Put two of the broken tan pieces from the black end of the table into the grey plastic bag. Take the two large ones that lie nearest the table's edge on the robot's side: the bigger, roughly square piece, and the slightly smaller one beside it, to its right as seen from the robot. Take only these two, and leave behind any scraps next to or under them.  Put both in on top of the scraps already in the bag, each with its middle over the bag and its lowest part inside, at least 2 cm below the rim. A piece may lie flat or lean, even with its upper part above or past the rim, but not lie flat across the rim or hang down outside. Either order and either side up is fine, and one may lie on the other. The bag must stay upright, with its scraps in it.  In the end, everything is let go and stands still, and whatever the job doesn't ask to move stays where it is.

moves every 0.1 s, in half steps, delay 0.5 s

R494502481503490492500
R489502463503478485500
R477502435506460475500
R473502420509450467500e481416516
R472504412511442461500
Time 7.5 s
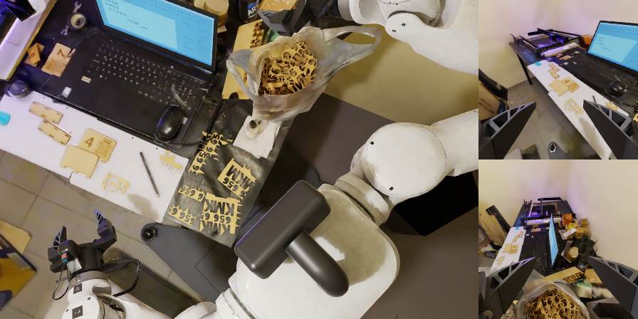C581 R522665355433561541552499586089e634645297 L411725252462557573589500546090e504714173

R474506413511440456500
R472504412510438458500e439404540
R472502412510438458500e425390526
R474504413513438458500
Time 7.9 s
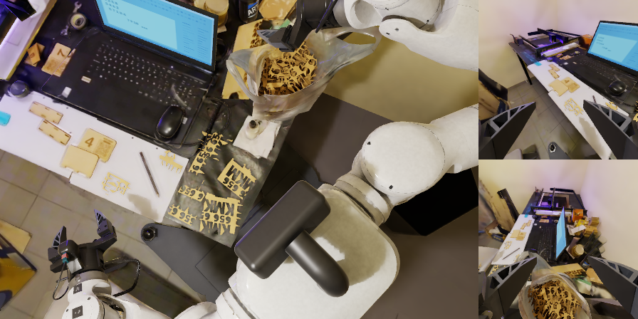C581 R519666345434570529532490594089e632640300 L411725252462557573589500546090e504714173

R474506413514436456500
R474514413513436458500e379368460
R474522415512436459500e374390457
R480546422514434463500
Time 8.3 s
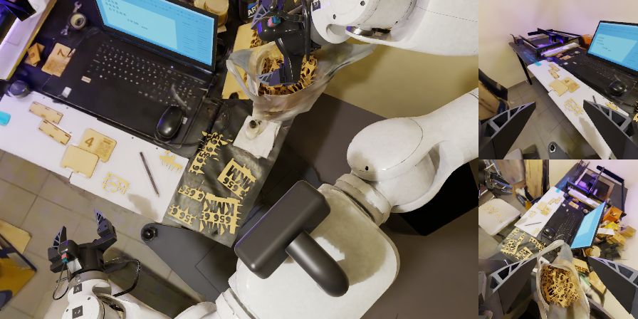C581 R514667326450586508483482597089e621619305 L411725252462557573589500546090e504714173

R479564426513430468500
R486592436510428475500
R490612449507426483500
R497628463504430488500
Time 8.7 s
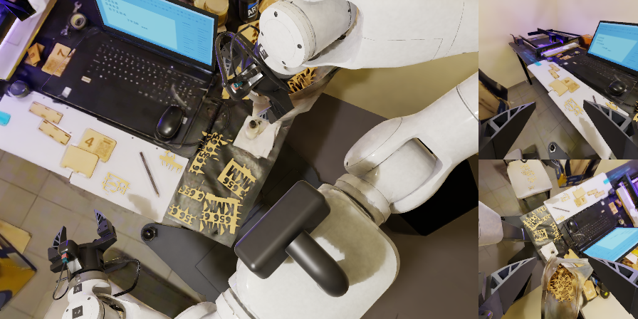C581 R508669307476597497437487576089e601596303 L411725252462557573589500546090e504714173

R501632474500434493500e391510518
R505634479499436494500e386518515
R509636484501436496500
R510636483499436494500
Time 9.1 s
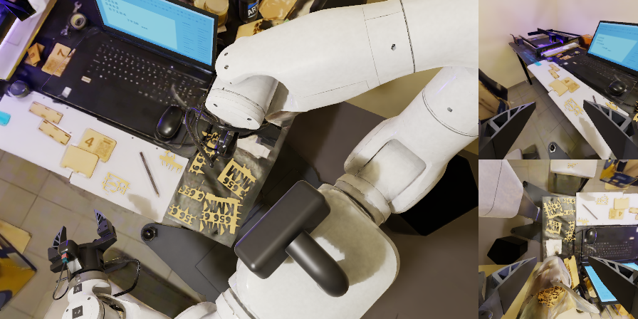C581 R504684293496600500406496534089e577586302 L411725252462557573589500546090e504714173

R510636483499436494500
R506636485501436496500
R506636485501438496500e366582474
R506628485501444496500e380590469
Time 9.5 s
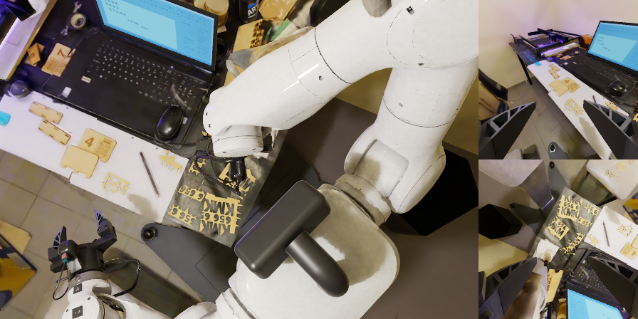C581 R502710289498600501401498485089e554589306 L411725252462557573589500546090e504714173

R507622490501446496500
R504594491500460497500
R503568495501474498500
R501534498501486498500e486536510
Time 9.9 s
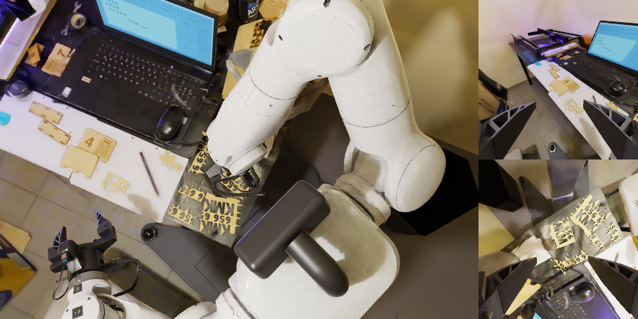C581 R502738286498600500419499441089e529601307 L411725252462557573589500546090e504714173

R503510500e501516516
hold
hold
hold
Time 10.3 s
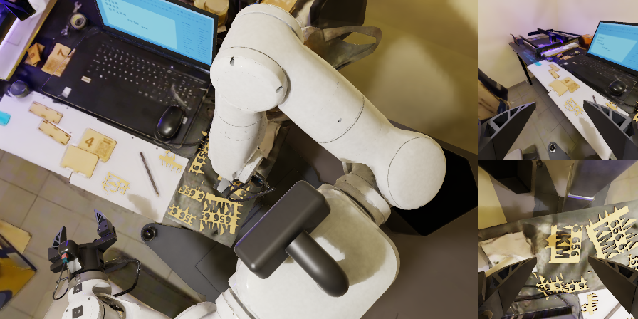C581 R502759283500600500444500417089e511617303 L411725252462557573589500546090e504714173

hold
R496520499
R491538499499502502500
R493546500e490552517
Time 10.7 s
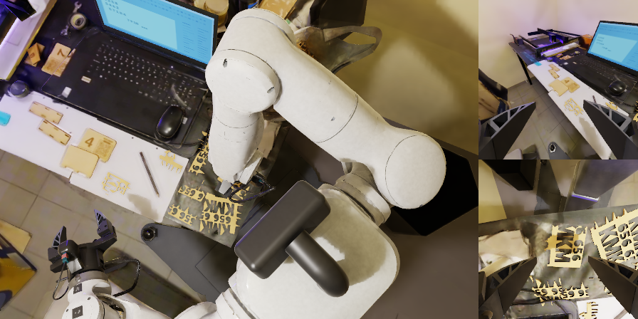C581 R502762283501600500447501415089e509622304 L411725252462557573589500546090e504714173

R494546501e492552519
R497532500
R499518502
R500510503
R502508501
R500506500
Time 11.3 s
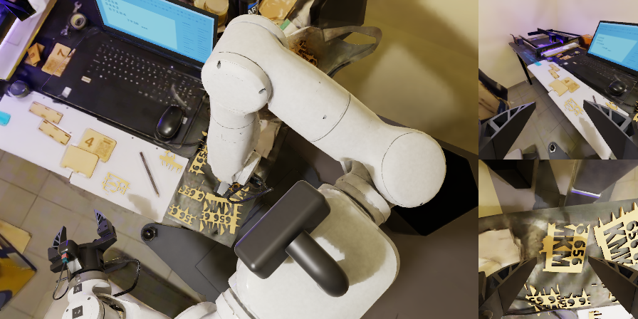C581 R501769283500600500447500415089e508628305 L411725252462557573589500546090e504714173

R500506500e504510512
R500506500e505510513
R500504500
R502504501500500500492
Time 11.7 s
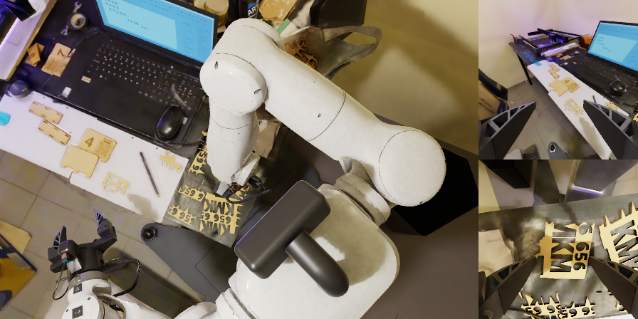C581 R501773283500600500446500416089e507632307 L411725252462557573589500546090e504714173

R502502501500500500492
R500502500499500502487
R498496499499500502490
R500494500500500500460
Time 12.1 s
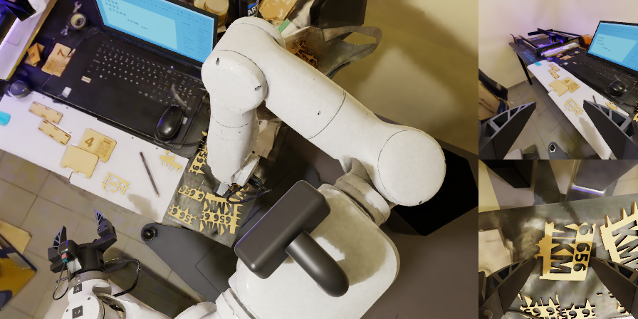C581 R500773283500600500446500416089e507634308 L411725252462557573589500546090e504714173

R500494500500500500460
R501498498500500500460
hold
hold
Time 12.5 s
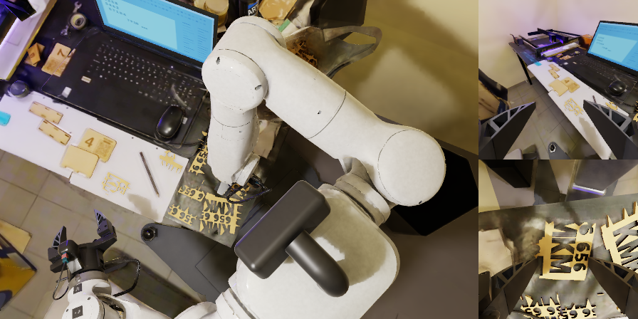C581 R501773283500600500446500416080e507634308 L411725252462557573589500546090e504714173

hold
R480490508512502504490
R457482516524504507490
R442486516520502507490
R440494516513502506490
R460498494508502506490
R484500464e493518495
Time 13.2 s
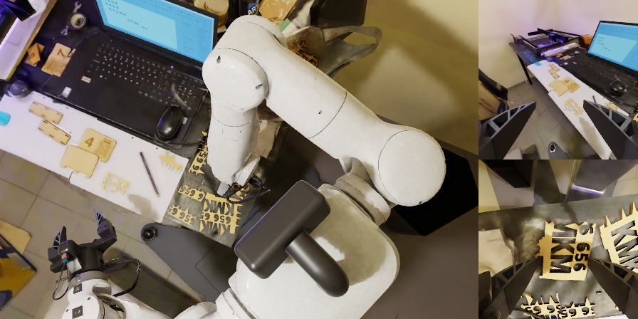C581 R500772284499600502446501416079e507633308 L411725252462557573589500546090e504714173

R498504444e492524497
R496504443
R494502447
R495502448
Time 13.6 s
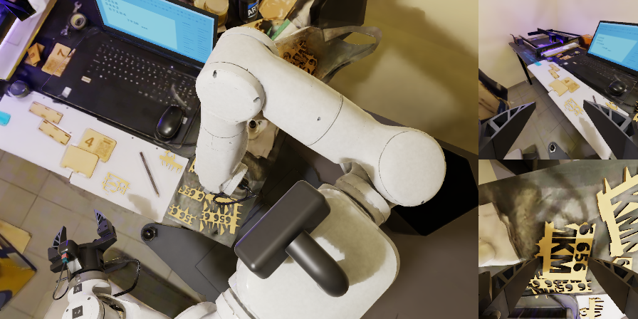C581 R490770287495599514444509418079e505632303 L411725252462557573589500546090e504714173

R498502469
R499502487
hold
hold
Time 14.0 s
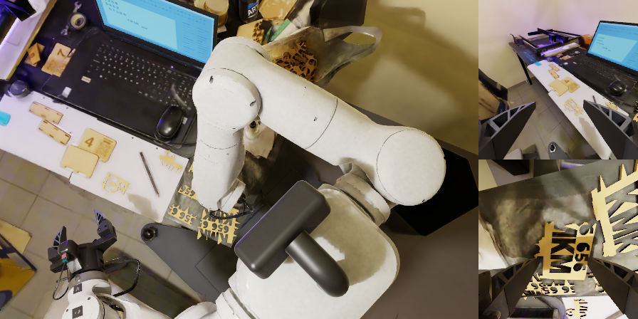C581 R489770277495599515443509418079e503636301 L411725252462557573589500546090e504714173

R500476503 L512506494501506506500
R503454507 L522514486504510512500
R505418513498508499490 L540528475503516520492
R511392520496514499460 L553538467503522524492
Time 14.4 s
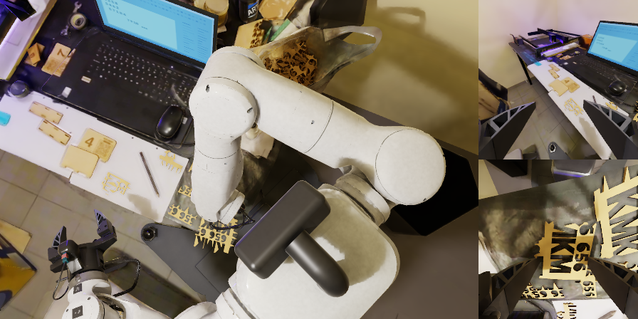C581 R488771272495599515444509418079e502637299 L411725252462557573589500546090e504714173

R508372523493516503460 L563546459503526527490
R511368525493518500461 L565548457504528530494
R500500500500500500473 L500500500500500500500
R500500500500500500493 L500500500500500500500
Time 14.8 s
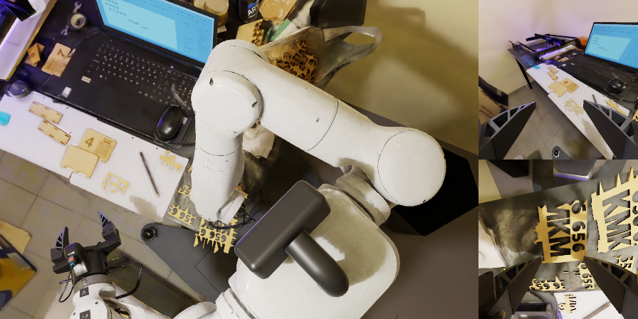C581 R489764273495599515443510418064e504631300 L414726251462552577591507540089e510712171

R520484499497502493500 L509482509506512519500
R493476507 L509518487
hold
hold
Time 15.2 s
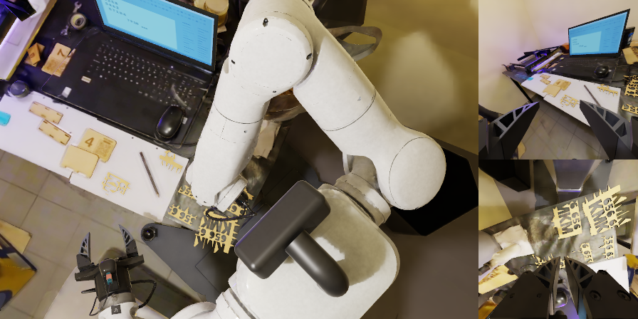C581 R491743277497599512435507424003e517614308 L423733245466544583594523526078e522705167

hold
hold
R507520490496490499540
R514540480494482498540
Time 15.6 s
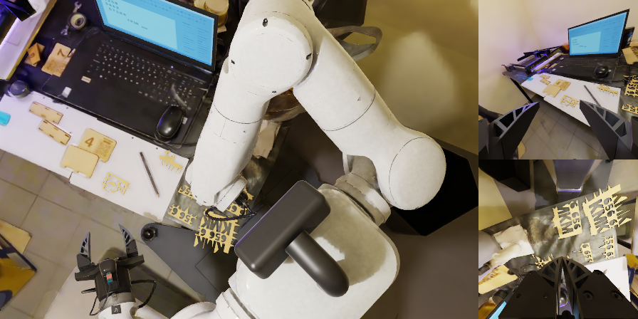C581 R492743277499599512435508425000e516614308 L424731246467541585593526524078e522705167

R528568471491470496540
R531586460486462495540
R530576468490468493540
R522558476492476494532
R511530488497488498516
R506510499500496500506
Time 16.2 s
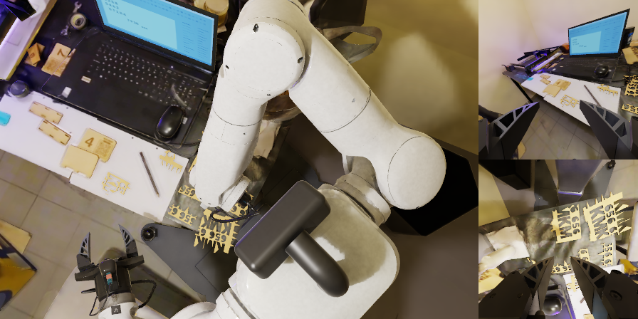C581 R493748274498600508443505418036e514617307 L424731245466541585593526524078e522705167

hold
hold
hold
hold
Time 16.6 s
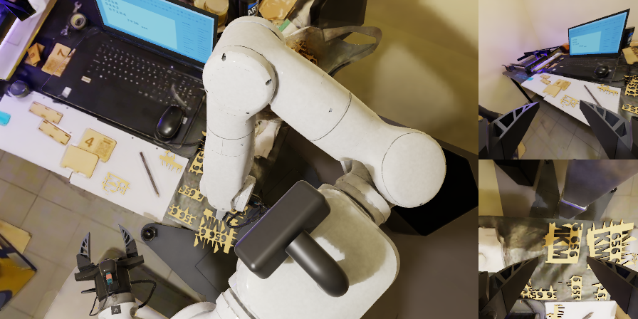C581 R498761267500600500461500408086e508627305 L423731245466541585593526524078e522705167

R499520502
R498540503
R500548503501502498500
R500548503
R499534502
R499520502
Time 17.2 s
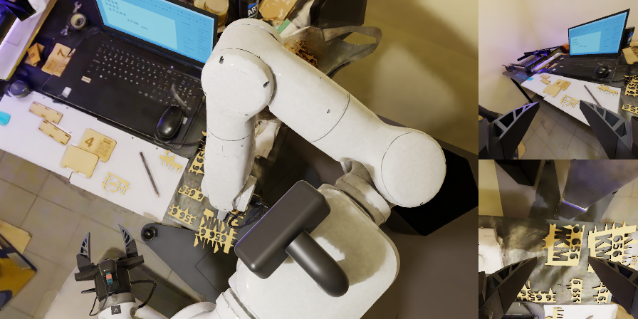C581 R498762267500600500462500408088e507628304 L423731245466541585593526524078e522705167

R497510500
R498508499
R498506499e503512510
R500506500e505512511
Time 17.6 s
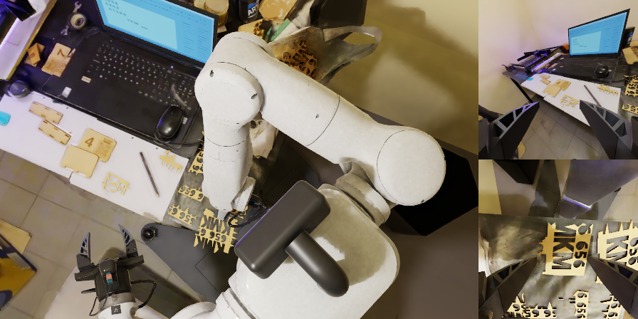C581 R498771268500600500461500408088e504635303 L423731245466541585593526524078e522705167

R500504500
R500504500
R498504499500500500492
R498502499500500500492
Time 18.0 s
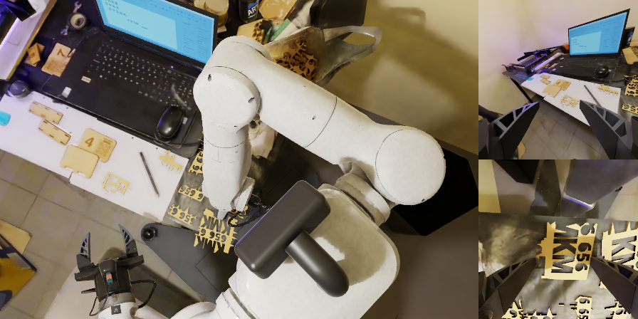C581 R498773268500600501461501408088e503637303 L423731245466541585593526524078e522705167

R500500500500500500487
R500496500500500500491
R499494502500500500460
R499494502500502500460
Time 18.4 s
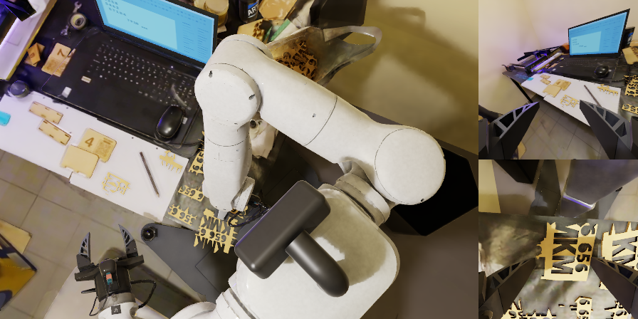C581 R498773268500600500462500408087e504638304 L423731245466541585593526524078e522705167

R499498502500502500460
hold
hold
hold
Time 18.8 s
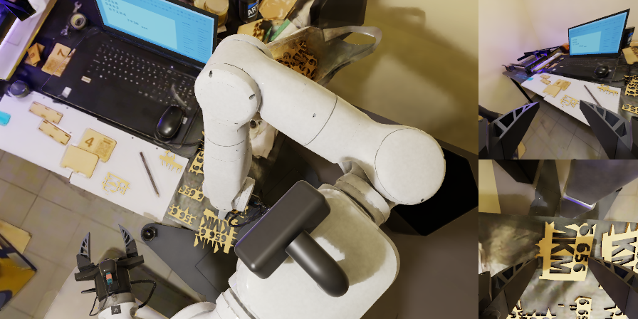C581 R498773268500600500462500408080e504638304 L423731245466541585593526524078e522705167

R500482500 L512506494501504506460
R500464500 L521512488502510511460
R499440504500504500490 L537528475503516517466
R500424507500506500490 L548534468503522524485
R501402516500514500490 L555544461503524527495
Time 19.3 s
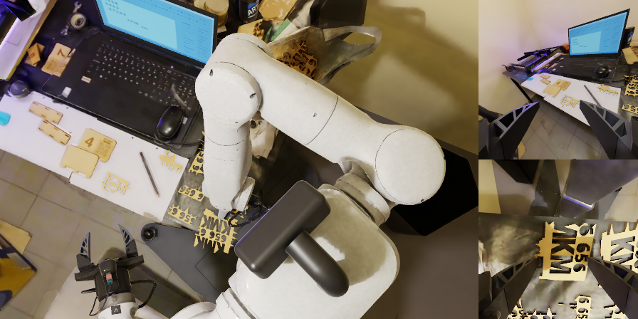C581 R498773268500600500461500408080e504637304 L423731245466541585593526524078e522705167

R504388522499520502490 L557542462504526530500
R502380528499524502490 L557544462504526530500
R504378530499526502490e593396510 L555542463505528531500
R500376527500526503490e604398498 L554540462505528531500
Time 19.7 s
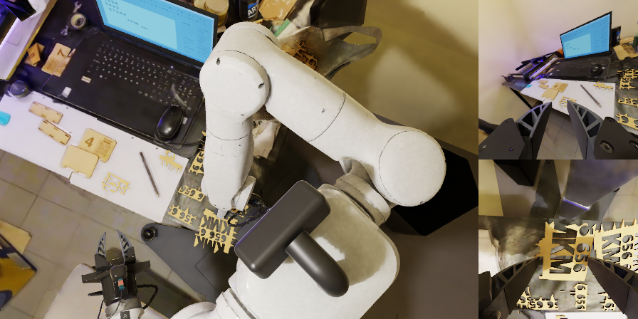C581 R498764269501600500459501409080e508630306 L429733243471534589591538515033e525702166

R499376529500524503490 L558538463504528530500
R497426518500512503490 L531524478501516516500
R497426518500514503490 L560530474503528524500e350370337
R508400523500522500490 L583542463502538531500e343388376
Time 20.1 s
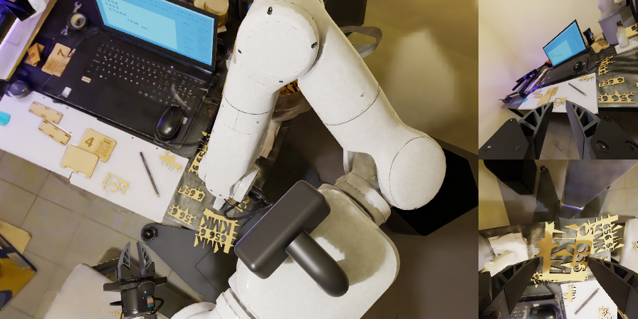C581 R500741274502600500446501416079e522612312 L440740236483525595581559499031e526698161

R496376529499526504490e619446477 L597544456507546539500e343408411
R499376529499524504490e614456468 L610544448509554546500e377444445
R501378540502524504490 L619544442511558550500e397466469
R505382545502524504490 L622544439513560551500e402476479
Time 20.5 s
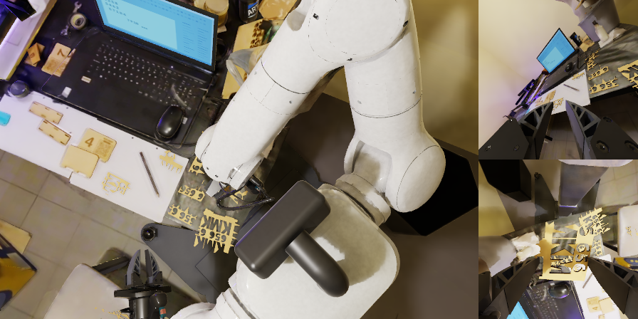C581 R501721278501600500434501425079e541596311 L444745232489520597569572493031e518692150

R516398560499522504490 L623542438514560549500e405482489
R526412575499520504490 L617542438512560548500e415490496
R538440588499514502490e585520501 L602540442510552541500e437498502
R545460596499510502490e579524500 L572538458506538533500
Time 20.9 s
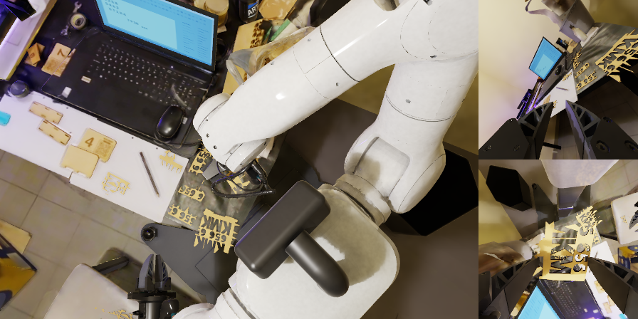C581 R503698284502600500422501437079e562589308 L452752228499520598552584484031e502682137

R553482601499508502490 L562544495511520525500
R554496600 L564552524519510518500
R555502598e558530502 L550542543518500506500
R554502597e545518488 L527526549514494498500
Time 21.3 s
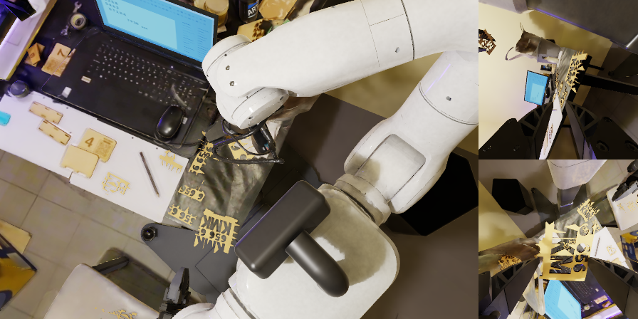C581 R508678297501600500414501448079e582590308 L471760218526518595516596478031e489680136

R556500601 L511510530510496500500e496526519
R556502601 L506502512e487506505
R544518583e522518503
R537532565e513510499
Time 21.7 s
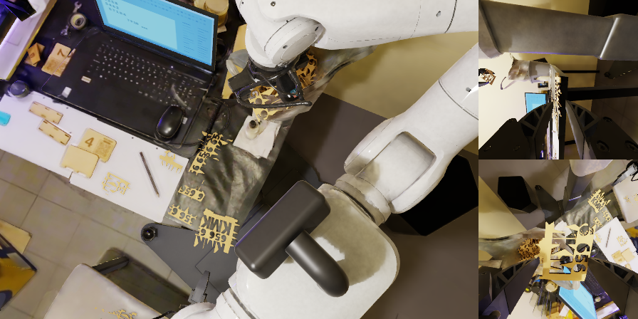C581 R519675318501600500413501450079e596597311 L484770216536516592496599485031e487686139

R525538537
R510540514
R501526498
R500510497
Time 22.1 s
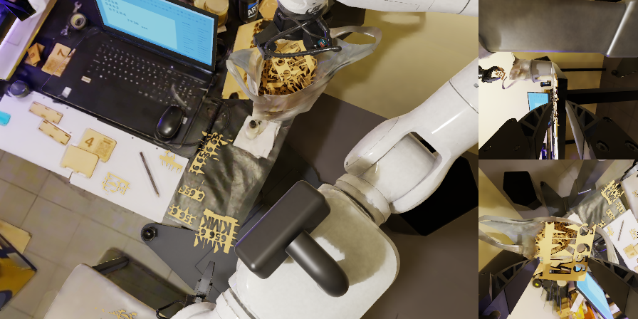C581 R529676338501600500413500451079e604603311 L486773221534511594496599490031e487692143

hold
hold
hold
hold
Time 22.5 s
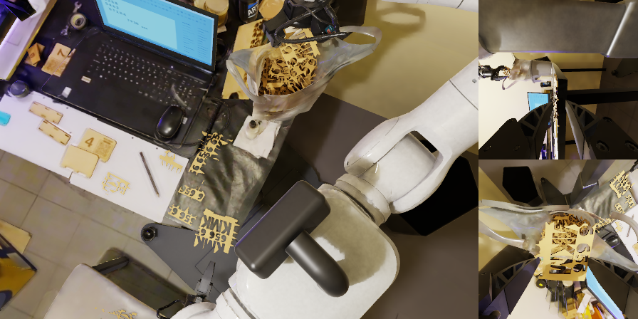C581 R534683345501600500412500452079e605606313 L486773221534511594496599490031e487692143

R498520499 L502498514
R497538498 L504498525
R496568492 L511500540500500500495
R496588492 L514500546498500499495
R496598488e493536534 L515498545501500498493
R495598487e488534534 L513498536501500498495
R500582490 L509502521500500500475
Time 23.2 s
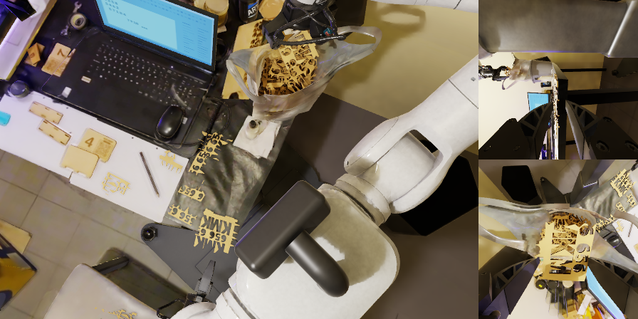C581 R533686345500600500412500452079e606608315 L487773223534511593496599490031e487692143

R500564490 L503500510500500500477
R499550494 L502498501500500500490
R502544494 L502494501
R501526496 L504478505e493478483
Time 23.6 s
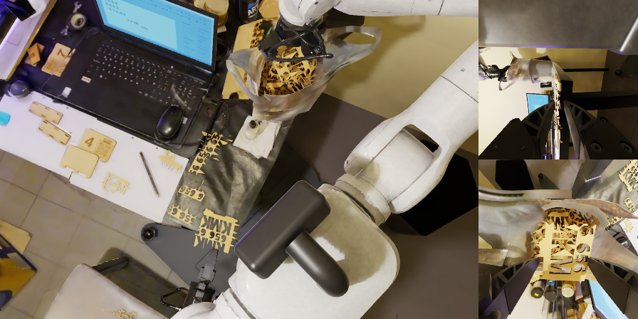C581 R532703345500600501412500452079e605615321 L489772231534510593497599490024e489693144

R501510496 L504466508e493468475
L514446522
L518434537
L514454525
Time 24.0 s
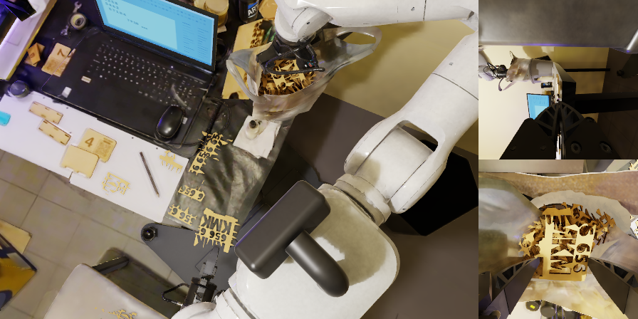C581 R532715344500600500412500452079e603620326 L490772233534509594497600491003e489693144

L508486503
L502502497
hold
hold
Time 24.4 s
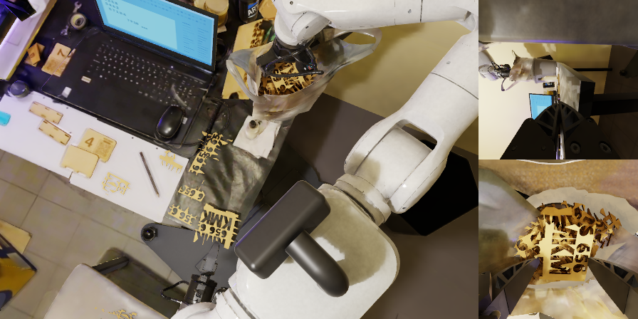C581 R532718344500600500413500452079e603621326 L491763237534510594497600491003e489689141

R500500500500502500514 L500482507
R500500500500502500511 L502462518
R500498500500500500509 L495432538496500502498
R500496500 L489414554490502503498
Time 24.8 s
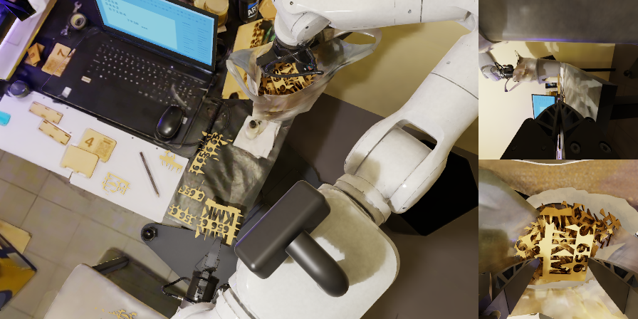C581 R532718344500600499413500452079e603621326 L492759239534509594497600491003e490686139

R500476500 L470414570484506508498
R501456498 L453426580476508513498
R500424503 L437434588471510516498
R500402503 L432438592471510516498e416530529
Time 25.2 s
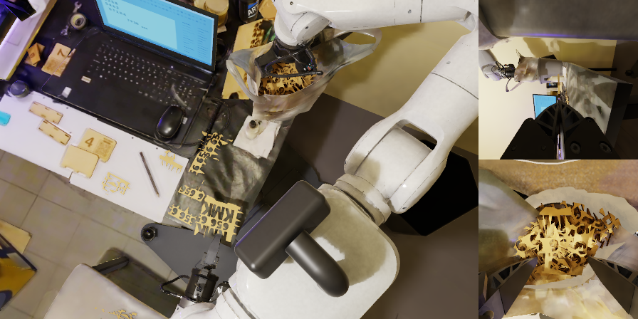C581 R532718344500600500412500452088e603621326 L492754242534511594497599490003e490683137

R499384509 L433432597474512519498e377534545
R500374510 L439430596473514520498
R512372511504506501500 L451414597476514520498
R522374511503510502500e502428418 L461402597479516519498
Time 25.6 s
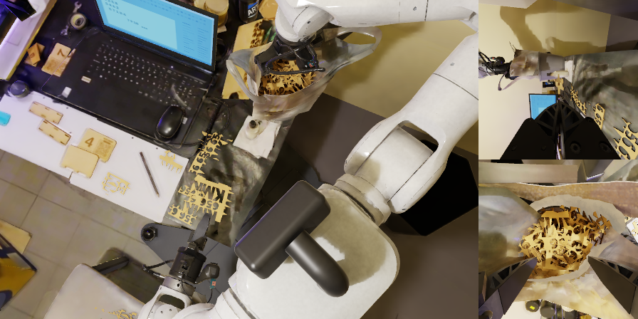C581 R532711343500600498412499452088e604618324 L484740256536528589491596473003e486679136

R563406508501528506500e534454404 L481388592484516518498
R601436510501546508500 L494376591486516517498
R620464504496554512500 L517360586494516513498e415522665
R625478500495556514500 L535352579497516510498e424502666
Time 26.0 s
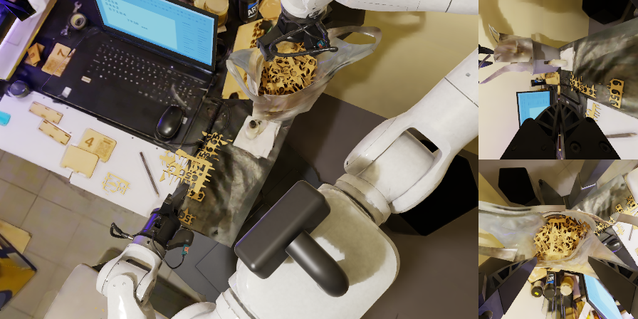C581 R532688342500600498412499452088e605608314 L472729274538551577481586453003e465686146

R628482500494558513500e535498385 L549356566504516508498
R628482500494558513500e514492390 L553368557505514506498
R621482502495556511500 L558374553504514505498e456436635
R612484501495550511500 L561374553502514504498e462414630
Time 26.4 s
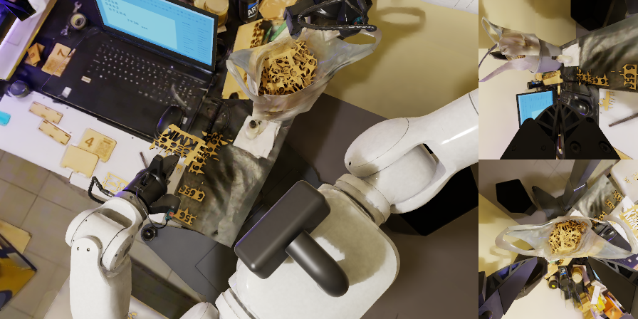C581 R546671343494600497404494473088e612600296 L471712289540565565470576442003e443690170

R586486500497538508500 L566390556500512507498
R565488502498528506500 L582400561500514507498
R532494500500514503500 L601432565500518507498e517412625
R513496499e488488489 L613456568497518508498e528410613
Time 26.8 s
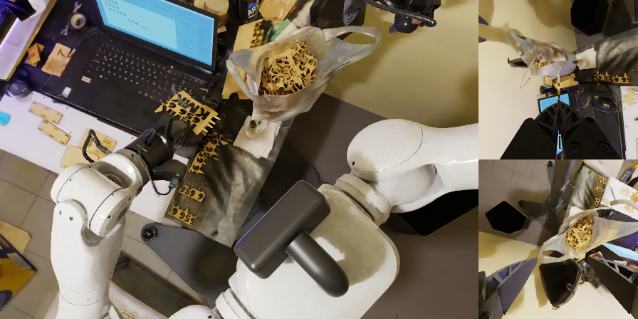C581 R571668343484599497402484513088e620601276 L480686301545567560463574444003e432687200

Re486486495 L616482568496518509498
R506500499 L621494568496518509498
L622504567495518507498
L623508568495518507498e574432582
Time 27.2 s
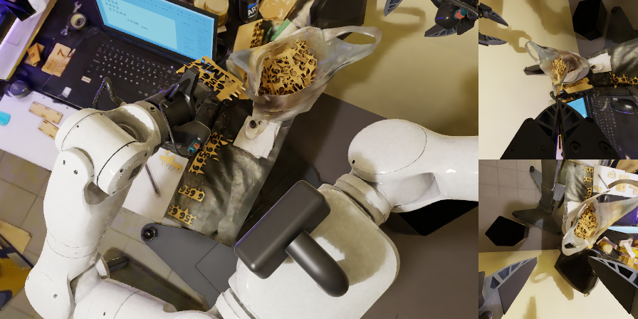C581 R586666343478598499409480537088e620602266 L495666313548569554456572447003e430671226

L599542553495514507498e555452554
L570572540497508508498
L538576519
L517564504
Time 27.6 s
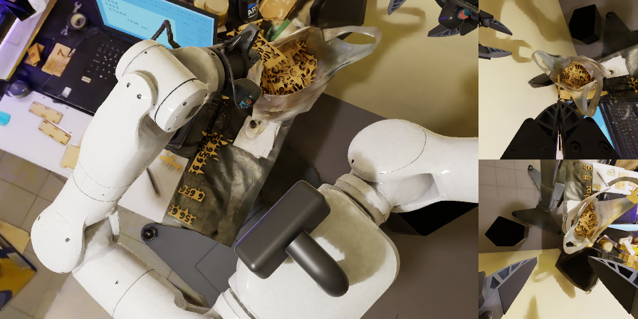C581 R587665343478597500410479538088e619600265 L517663327550573546446568450003e439658247

L504534501
L503512500e495496497
Le495490497
hold
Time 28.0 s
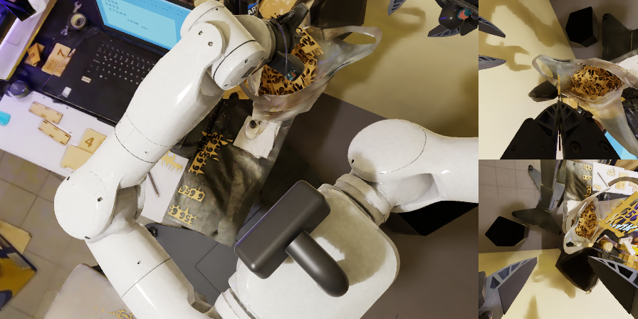C581 R587665343478597500410479537088e619600265 L535673337551577540440564453003e450652258

hold
hold
hold
hold
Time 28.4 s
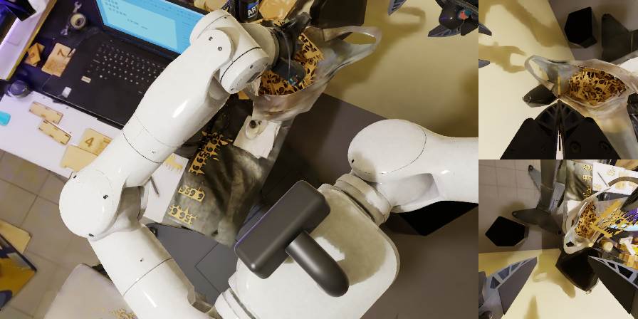C581 R587665343478598500410480538088e619600265 L536679337551577539440564452003e450655258

L500518500
L501536498
L502568497
L502588497
L502590494
L500582493
L497562493
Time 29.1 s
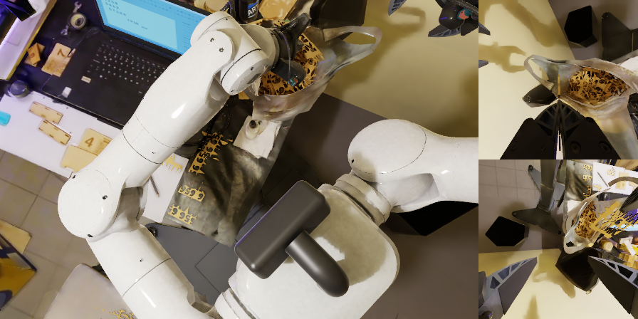C581 R587665343478598500410480538088e619600265 L537681337551576540440564453003e450655257

L496548492
L496524495
L500510497
hold
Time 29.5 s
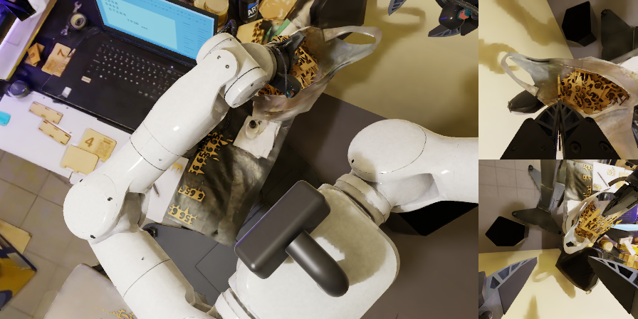C581 R587665343478598500410480538088e619600265 L537696337551576540440564453003e449662255

hold
L502506501500502500514
L502508501500502500510
L502508501500500500529
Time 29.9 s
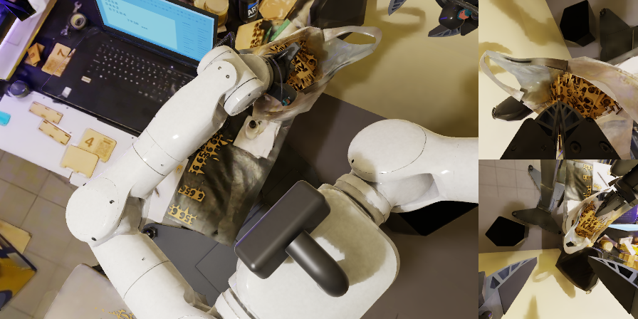C581 R587665343478598500410480538088e619600265 L536704336551577539440564453003e448666254

L502506501500500500521
L500504500500500500534
L500502500500500500524
L497496498500500500533
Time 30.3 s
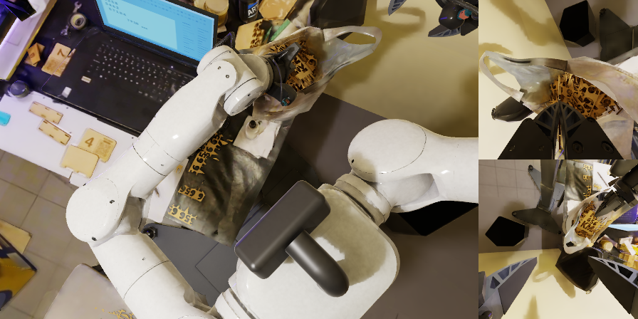C581 R587665343478598500410480538088e619600265 L536705336551577539439564453009e448667254

L493492495500500500522
L489484492500500500513
L484480488
L492464497
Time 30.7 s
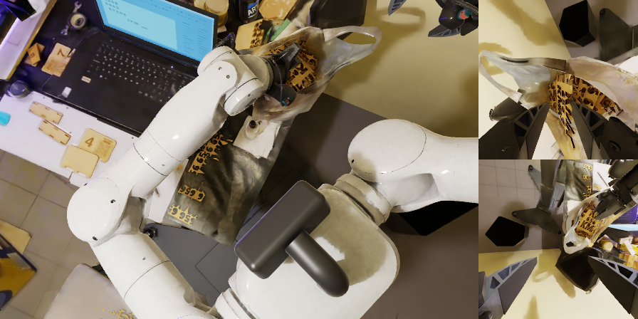C581 R587665343478598500410480538088e619600265 L536705336551577539439564453049e448667253

L505450506
L519420518
L525402523
L524410522
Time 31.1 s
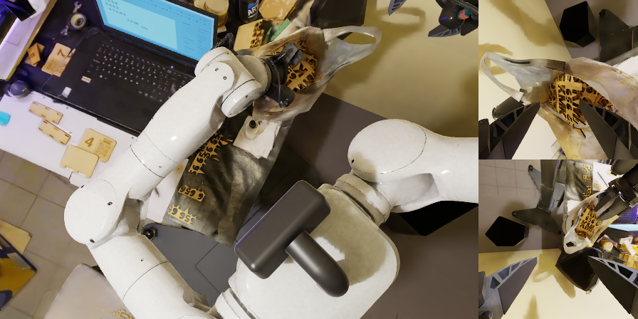C581 R587665343478598500410480538088e619600265 L535704335552576539440565453076e447666253

L520432517
L510466507
L503488502
hold
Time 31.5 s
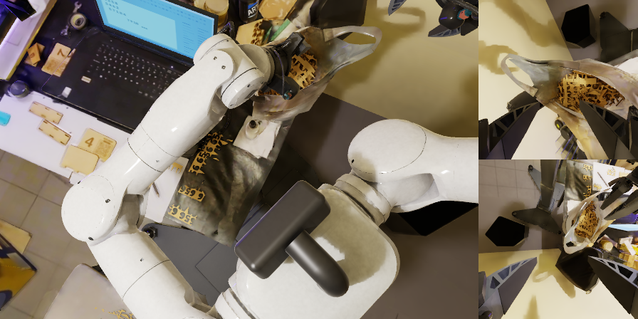C581 R587665343478598500410480538088e619600265 L537692336551577539440564453077e449661256

hold
hold
hold
hold
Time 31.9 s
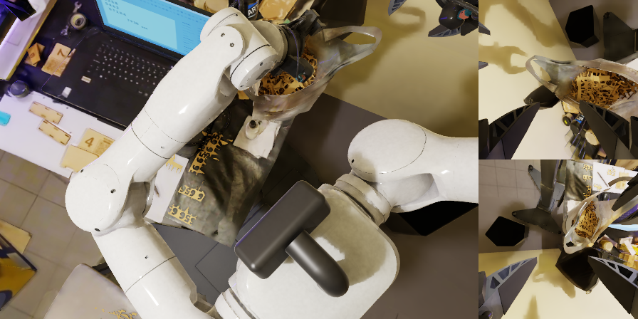C581 R587665343478598500410480538088e619600265 L540680339551576539440565453077e453654260

hold
hold
hold
hold
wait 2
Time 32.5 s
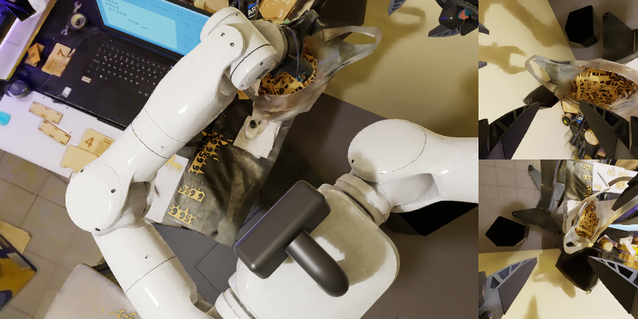C581 R587665343478598500410480538088e619600265 L540681339551577539440564453077e453654260

hold
hold
hold
hold
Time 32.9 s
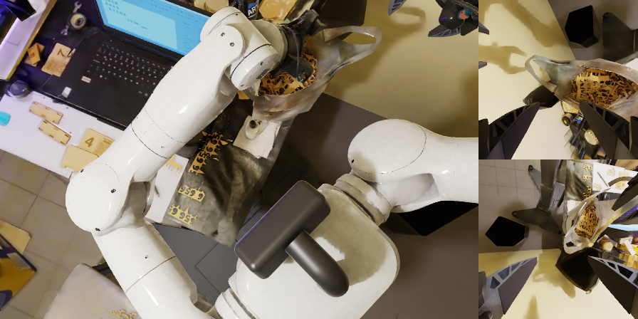C581 R587665343478598500410480538088e619600265 L540681339551577539439564453077e453654260

hold
hold
hold
hold
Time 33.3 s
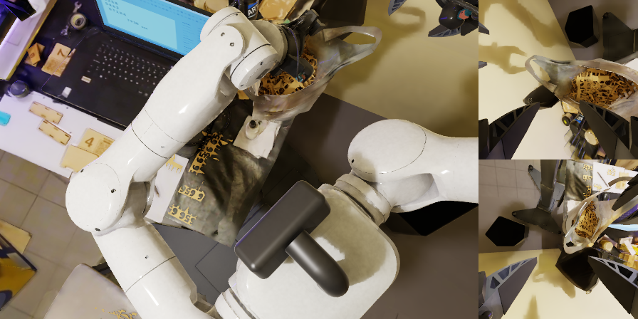C581 R587665343478598500410480538088e619600265 L540681339551577539439564453077e453654260

done
